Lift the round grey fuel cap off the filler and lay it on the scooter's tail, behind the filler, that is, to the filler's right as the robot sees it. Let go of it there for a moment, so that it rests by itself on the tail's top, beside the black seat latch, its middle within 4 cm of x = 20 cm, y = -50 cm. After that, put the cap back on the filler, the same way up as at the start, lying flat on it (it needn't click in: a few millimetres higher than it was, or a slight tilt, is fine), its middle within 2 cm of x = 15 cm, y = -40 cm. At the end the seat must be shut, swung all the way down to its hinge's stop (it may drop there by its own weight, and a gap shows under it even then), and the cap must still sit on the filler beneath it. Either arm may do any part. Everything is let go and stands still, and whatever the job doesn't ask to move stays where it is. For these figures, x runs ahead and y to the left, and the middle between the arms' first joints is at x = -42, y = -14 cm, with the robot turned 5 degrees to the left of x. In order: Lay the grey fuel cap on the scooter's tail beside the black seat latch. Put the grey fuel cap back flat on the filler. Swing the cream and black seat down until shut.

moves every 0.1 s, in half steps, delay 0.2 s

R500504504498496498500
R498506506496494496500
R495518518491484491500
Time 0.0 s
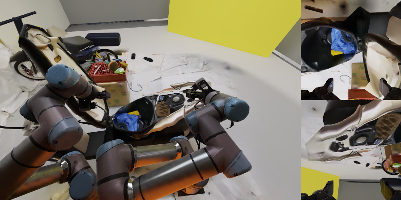C549 R561622369494555583400502492088 L423625357494588546400498491088

R492528525485474485500
R488542541476460478500
R484556553470448469500
R481568565463436463500
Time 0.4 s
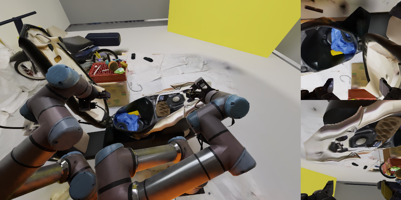C549 R561624371491558581401505486088 L423625357494588546400498491088

R478576574458426456500
R475582582454418452500
R475586586452414450500
R474588588452412450500
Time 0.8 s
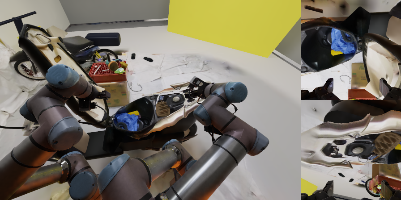C549 R559632378482571568409514461088 L423625357494588546400498491088

R474588588452412450500
R474588588450412450495
R475590586450412448495
R475592586452414450494
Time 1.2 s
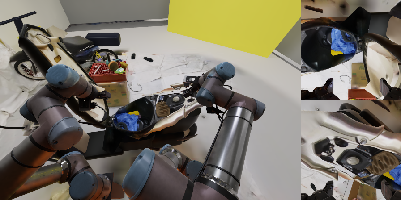C549 R556642388478587544433519428088 L423625357494588546400498491088

R477594584454416452490
R479602579458426456500
R480608573463434463500
R483612561470448471500
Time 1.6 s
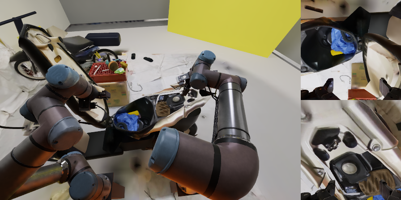C549 R553653398486597518467513407082 L423625357494588546400498491088

R485614553478460478500
R488606541485474485500
R491596533491482489500
R494576524495490494500
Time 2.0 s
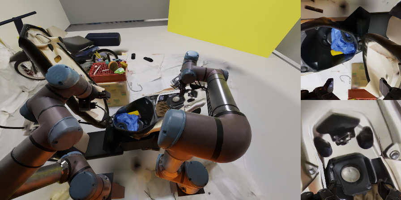C549 R551666405496600503491503400078 L423625357494588546400498491088

R497560514496494496500
R497540508
R500524504
R500514502
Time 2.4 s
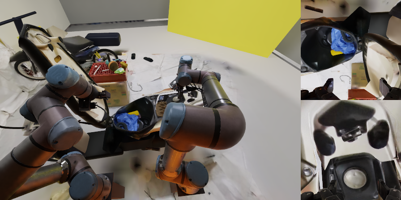C549 R550676409500600500496500400078 L423625357494588546400498491088

R500508502
hold
hold
hold
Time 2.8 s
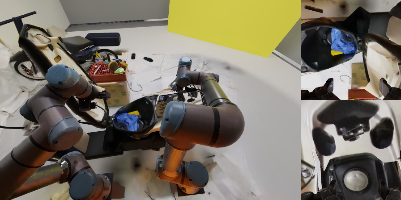C549 R550678409500600500497500400078 L423625357494588546400498491088

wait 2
R496506500
R492516499
R490540499
R490560499
R492568499
R494568499
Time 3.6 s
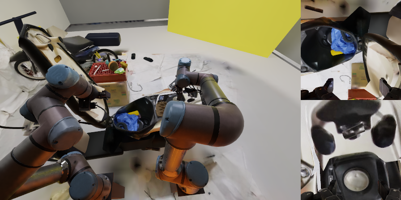C549 R549680409500600499497499400078 L423625357494588546400498491088

R496556500
R498546500
R500530500
R500520500
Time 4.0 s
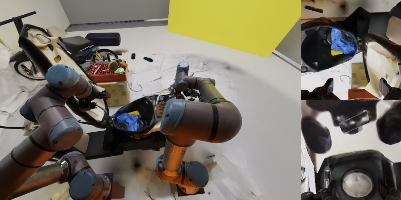C549 R548688409500600499497499400078 L423625357494588546400498491088

R500510500500500500460
R500502498500500500460
R500500498500500500460
hold
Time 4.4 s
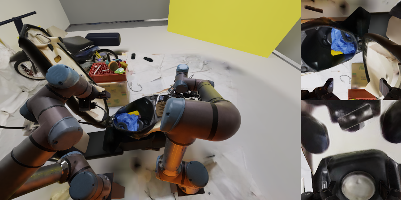C549 R548691409500600499497499400078 L423625357494588546400498491088

R500498500502500500460
R500496500502500500460
R500496500502500500460
R500496500502500502460
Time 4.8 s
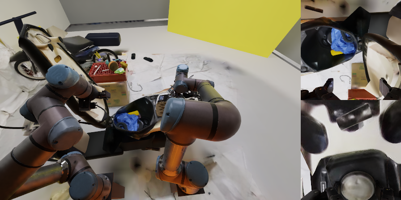C549 R548691409500600499497499400063 L423625357494588546400498491088

hold
hold
hold
hold
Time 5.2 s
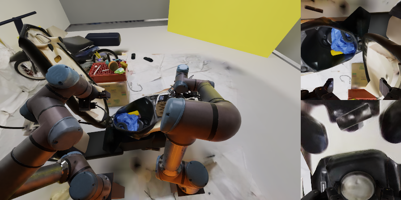C549 R548691409500600500497500400063 L423625357494588546400498491088

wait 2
R500490500
R500484500
R500472500
R500462500
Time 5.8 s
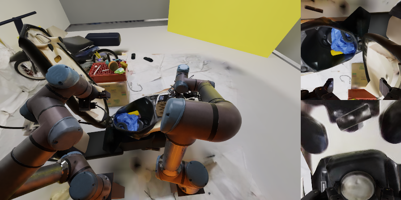C549 R548691409499600500497500400063 L423625357494588546400498491088

R500440502
R500418502
R517396511
R535382519
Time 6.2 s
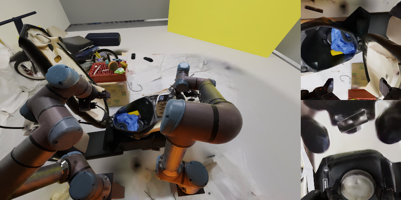C549 R548687408499600500497500400063 L423625357494588546400498491088

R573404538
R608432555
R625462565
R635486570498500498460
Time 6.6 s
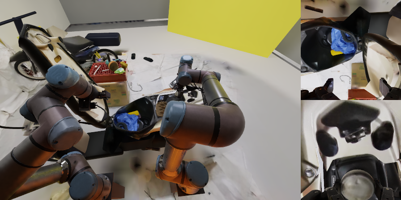C549 R552674411499600500497500400060 L423625357494588546400498491088

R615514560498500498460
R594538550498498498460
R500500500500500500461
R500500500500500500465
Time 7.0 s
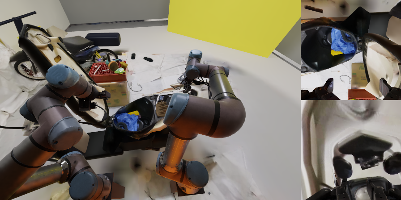C549 R567672418500600500497500400037 L423625357494588546400498491088

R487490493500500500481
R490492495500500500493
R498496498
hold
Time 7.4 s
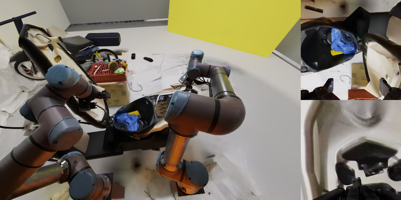C549 R569672419500600500497500400001 L423625357494588546400498491088

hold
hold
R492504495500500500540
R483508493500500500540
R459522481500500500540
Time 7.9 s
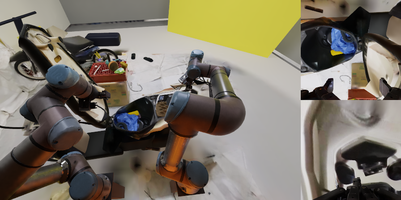C549 R568672419500600500497500400000 L423625357494588546400498491088

R438532471500500500540
R415546459500500500540
R400554449500500500540
R413570457500500500540
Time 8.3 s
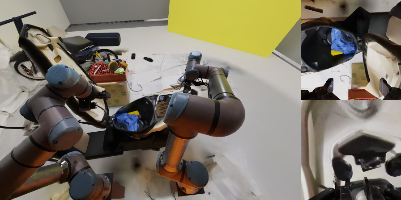C549 R564674417500600500498500400034 L423625357494588546400498491088

R431582464500500500540
R456580476500502500531
R473576486500502500517
R485562493
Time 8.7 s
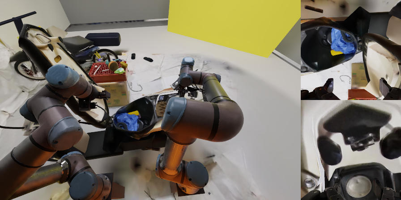C549 R554682412500600500498500400070 L423625357494588546400498491088

R492550495
R496536498
R498524500
R498514500498500500460
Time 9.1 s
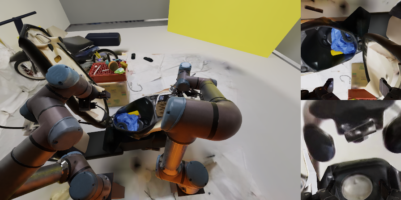C549 R552689411500600500497500400081 L423625357494588546400498491088

R498506500498500500460
R498502500498500500460
hold
R500500500500500500460
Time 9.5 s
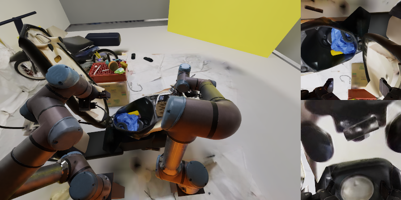C549 R552691411500600500497500400074 L423625357494588546400498491088

R502500502500500500460
R502500502500500500460
R502494502500500500460
R502488502
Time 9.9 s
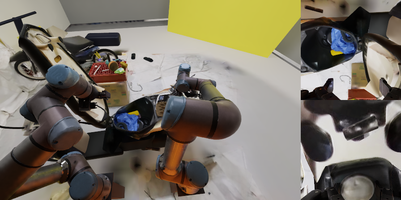C549 R551691410500600499497499400062 L423625357494588546400498491088

R500476502
R500466502
R500442502
R500422502
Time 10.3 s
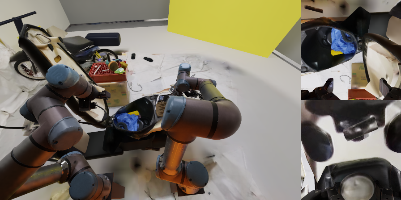C549 R552690410500600499497499400062 L423625357494588546400498491088

R511398507
R523380512
R562400529
R596426546
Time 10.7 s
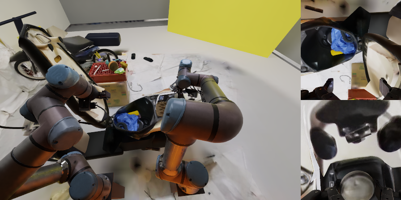C549 R552682411500600499497499400062 L423625357494588546400498491088

R618456556
R629484561
R610514551
R589538542
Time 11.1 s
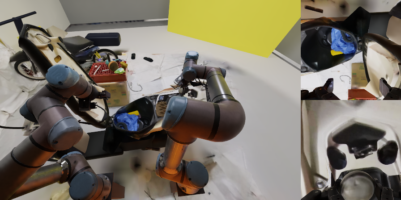C549 R561671415500600499497499400062 L423625357494588546400498491088

R558548527
R537552519
R519544512
R510538505
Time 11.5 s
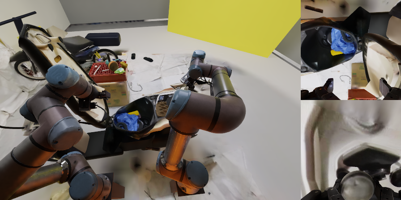C549 R572674420500600500497500400062 L423625357494588546400498491088

R504528502
R502518500
R502512500500500500519
R502506500500500500519
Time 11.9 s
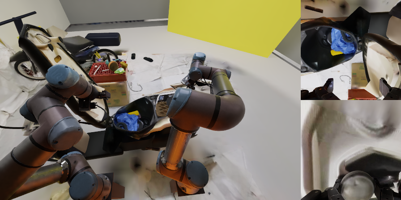C549 R574678421500600500497500400062 L423625357494588546400498491088

R502504500500500500519
R500502500500500500519
R500494500500500500517
R500488500
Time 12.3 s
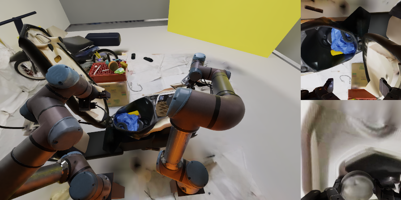C549 R574679421500600500497500400071 L423625357494588546400498491088

R500474500
R500458500
R500458502
R500462500
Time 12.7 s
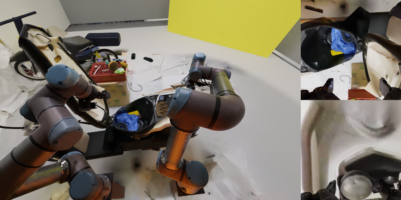C549 R574678421500600500497500400080 L423625357494588546400498491088

R500474502
R500482502
R502490502
R502494502
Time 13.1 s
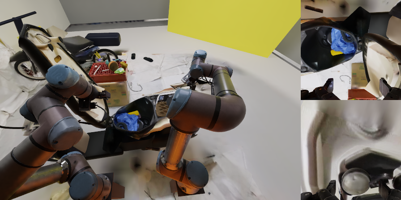C549 R574674421500600500497500400080 L423625357494588546400498491088

R502496500
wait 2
R498498502500496500500
R496500502500492500500
R494514501500488500500
R492528503500484500500
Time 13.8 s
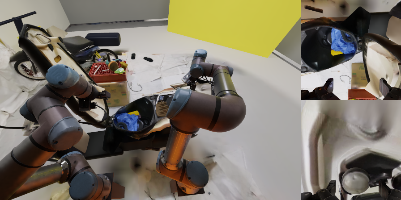C549 R574673421500600500498500400080 L423625357494588546400498491088

R494538503500486500500
R494548501498490500500
R496544500
R498538500
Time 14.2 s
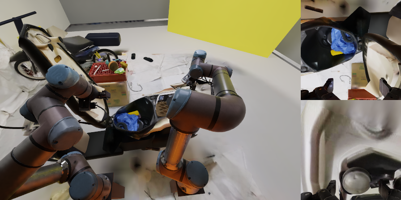C549 R574674422500600500503500400080 L423625357494588546400498491088

R500528500
R500520500
R500512500500500500460
R500506500500500500460
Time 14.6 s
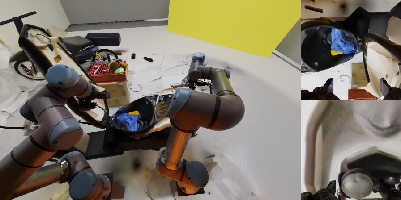C549 R573678422500600500505500400080 L423625357494588546400498491088

R500504500500500500460
hold
R498500500500500500460
R498500500500500500460
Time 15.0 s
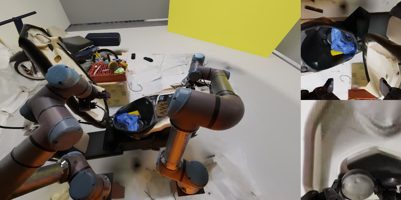C549 R573679422500600500505500400064 L423625357494588546400498491088

R498500500500500500460
R498492500500500500460
R498482500
R489458493500504500490
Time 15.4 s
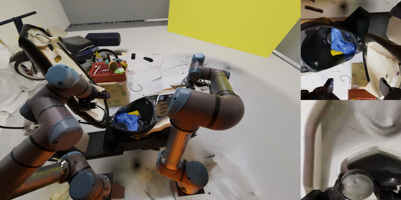C549 R573679422500600500505500400061 L423625357494588546400498491088

R479434488500506500490
R444436473500516500490
R413448457500526500490
R386466444500534500490
R369480433500538500490
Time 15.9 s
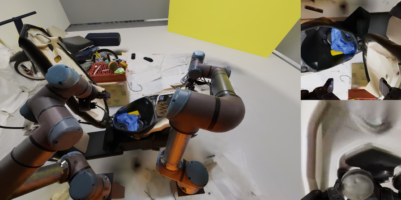C549 R571674420500600499502499400061 L423625357494588546400498491088

R375508435500536500490
R387530440500532500490
R419556457500524500490
R448574474500516500490
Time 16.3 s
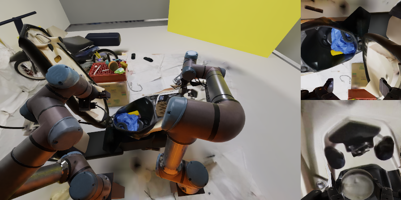C549 R556672413500600499488499401061 L423625357494588546400498491088

R471582486500508500490
R485582493
R492574495
R496560498
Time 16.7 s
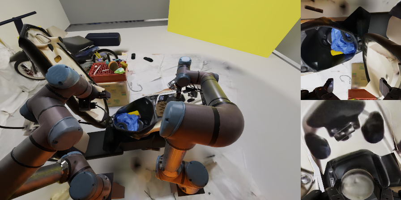C549 R549679409500600500480499402061 L423625357494588546400498491088

R498548498
R498540500
R498532500
R498528500
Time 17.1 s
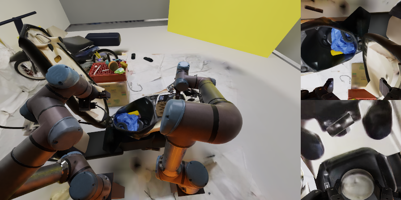C549 R548687409500600499480499402061 L423625357494588546400498491088

R498520500
R498512500
R498508498
R500506500
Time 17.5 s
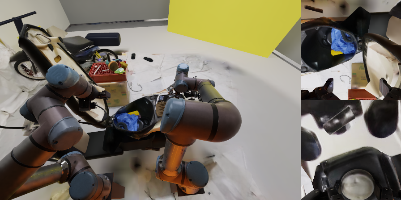C549 R548690409500600500480500402061 L423625357494588546400498491088

R500504500
hold
hold
hold
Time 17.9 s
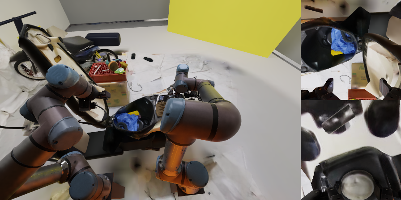C549 R548691409500600500479500402061 L423625357494588546400498491088

R500500500500500500527 L500488500
R498500500500500500527 L498478502
R498498500500500500527 L496444504500498496500
R500498500500500500527 L493416507
R500488500500500500524 L491370511501496492500
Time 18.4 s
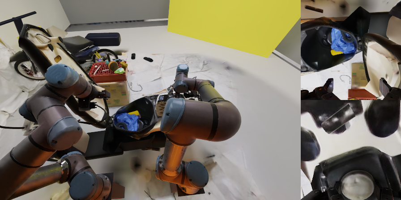C549 R548691409500600499480499402062 L423624357494588547400499491088

R500476500500498500508 L489332515501494490500
R500446500500496500500 L485296517501494488500
R500416502502494500500 L482270519501492486500
R500372502502488500500 L464260519501492484500
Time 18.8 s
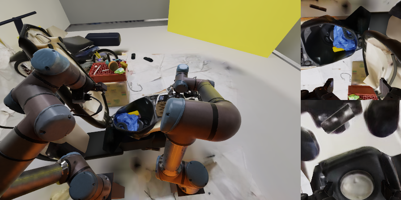C549 R548690409500600499480499402087 L422610358496588547401501489088

R500338502502486500500 L446254520503492484500
R510306501502482500500 L410270521503494486500
R522284502502480500500 L376286518503494486500
R560284505500480498500 L336324516501496490500
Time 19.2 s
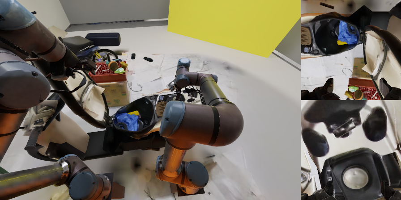C549 R548678409499600499484499401087 L419582361500588547401508486088

R596290508500480498500 L306358514501496492500
R645330512500484498500 L292400511501498494500
R685368516502488500500 L289432506
R717416518500492500500 L303458503
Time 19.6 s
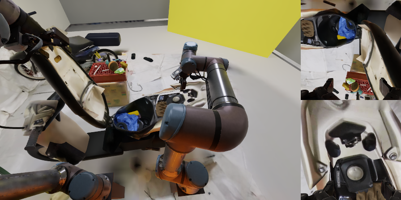C549 R554653410500600499492499400087 L401559363503588548402512484088

R739452520 L317476503
R749476521 L345486501
R755490522 L369492501
R755498522 L402494500
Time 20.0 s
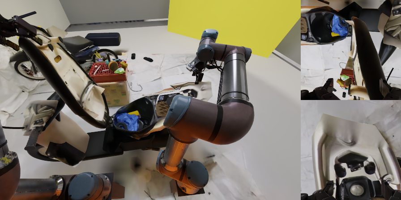C549 R578641412500600499496499400087 L377552364504588548402514484088

R755502522 L428496500
R739502520 L454498500
R725502519 L474500500
R699502517 L486500501
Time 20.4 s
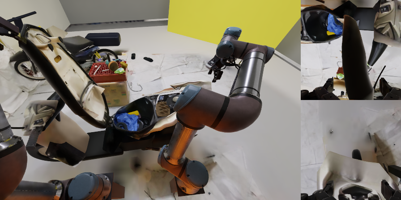C549 R608640415500600499497499400087 L364552364504588548402514484088

R677502515 L494500501
R647502512
R624502508
R592500506
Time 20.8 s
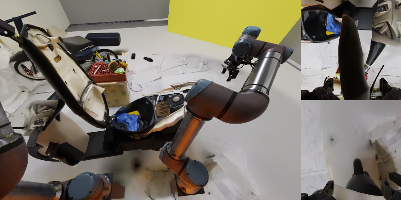C549 R633641418500600499497499400087 L362551364504588548402514484088

R568500504
R544498504
R526498502
R514498501
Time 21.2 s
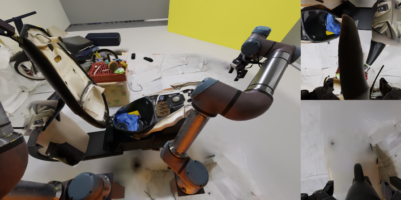C549 R645641419500600499497499400087 L362551364504588548402514484088

R508498501
R504498500
hold
hold
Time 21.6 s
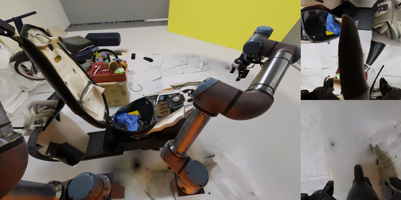C549 R648641419500600499497499400087 L362551364504588548402514484088

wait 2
L502510504
L501520510
L506546525
L509570539
L510588549500498500495
L509600555500498500495
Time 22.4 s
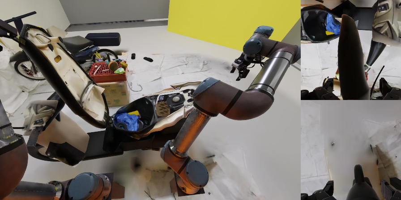C549 R648641419500600499497499400087 L362554366504588548402514484088

L508594553500498500489
L506586547502500500489
L509568539502500502494
L509554531502500502494
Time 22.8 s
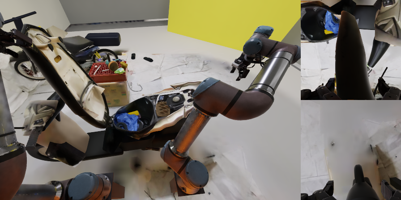C549 R648641419500600499497499400087 L363565372504588548402514483083

L518534522
L523518516500500504500
L537504511499500506500
L547494508499502510500
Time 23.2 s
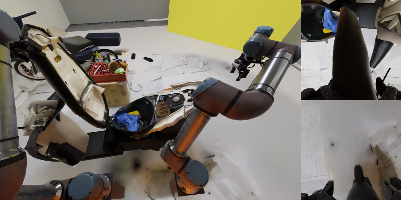C549 R648641419500600499497499400087 L364572376504588548402513483077

L562488507499502512500
L572486508497502514500
L588484509499502516500
L599484510500502518500
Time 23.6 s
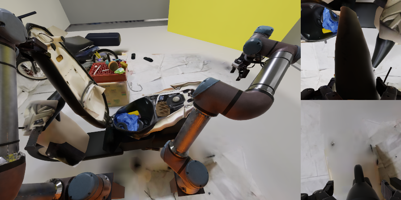C549 R648641419500600499497499400087 L369572377501588548402510483077

L619482514506504521500
L635482515510504523500
L661486522518508528500
L681488525526510530500
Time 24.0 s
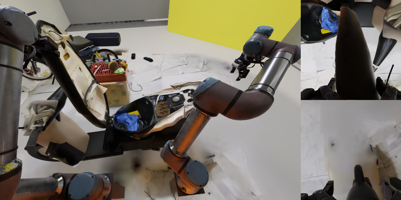C549 R648641419500600499497499400087 L381570378495588548401502484077

L700494531533514533500
L714502534539516535500
L722512535545520536500
L726518533547524538500
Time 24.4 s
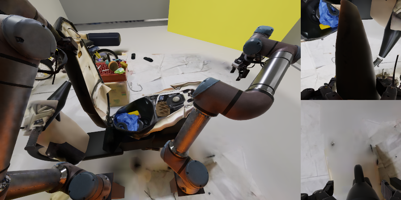C549 R648641419500600499497499400087 L401569381486582556401491488077

L726528531551528536500
L726536529551532536500
L723546527551536536505
L719556526549540536505
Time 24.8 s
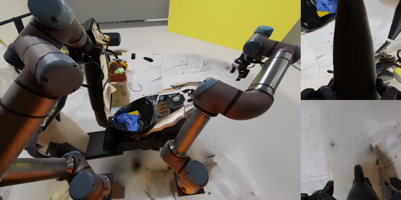C549 R648641419500600499497499400087 L427571386480567571403477494077

L715566524547542538508
L711574522547544538508
L705586519543546538505
L701594517541546538505
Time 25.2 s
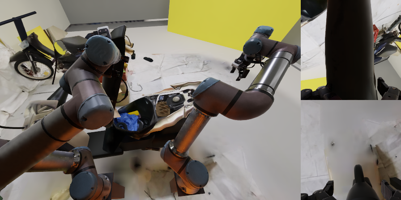C549 R648641419500600499497499400087 L454578390484548586408462504082

L694604512537546539500
L688610506535546539500
L673614499529544539500
L661616492525542536500
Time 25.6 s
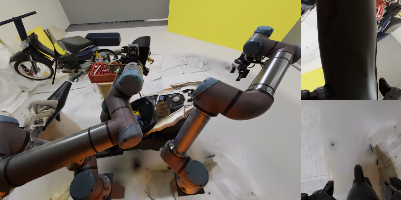C549 R648641419500600499497499400087 L479588393496530595417447513087

L646612486521538534500
L634610483517536532500
L618604480514530529500
L606598479510526527500
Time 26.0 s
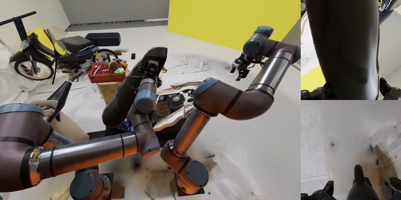C549 R648641419500600499497499400087 L500602392509520597429433521087

L592592478506520525500
L582586477504516522500
L572578474500512520500
L563572469500508520500
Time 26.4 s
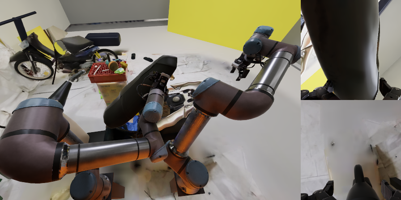C549 R648641419500600499497499400087 L513614390518518597440424525087

L532540457499504514500
L505510442499502510500
L479484444499500506500
L460462448
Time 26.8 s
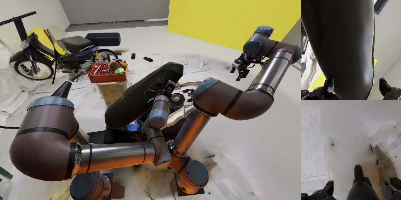C549 R648641419500600499497499400087 L520622386521519596447419527087

L461460463
L464464473
L475476482
L485486489
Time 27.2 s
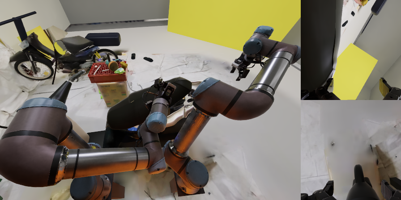C549 R648641419500600499497499400087 L517619380520520596449419528087

L493492493
L496496498
hold
hold
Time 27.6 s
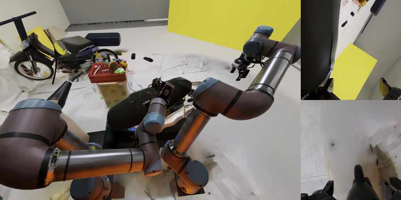C549 R648641419500600499497499400087 L515617379520520596449418527087

hold
hold
hold
hold
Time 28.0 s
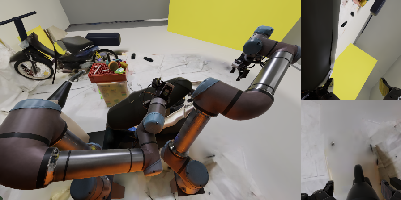C549 R648641419500600499497499400087 L515617379520520596449419527087

hold
hold
hold
hold
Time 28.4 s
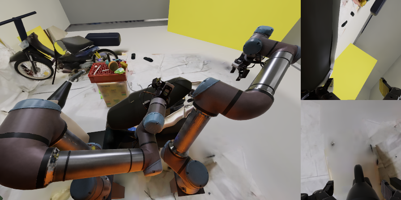C549 R648641419500600499497499400087 L515617379520520596449419527087

hold
hold
hold
hold
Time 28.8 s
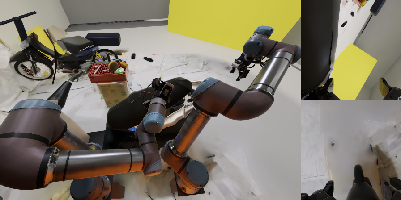C549 R648641419500600499497499400087 L515617379520520596449419527087

done
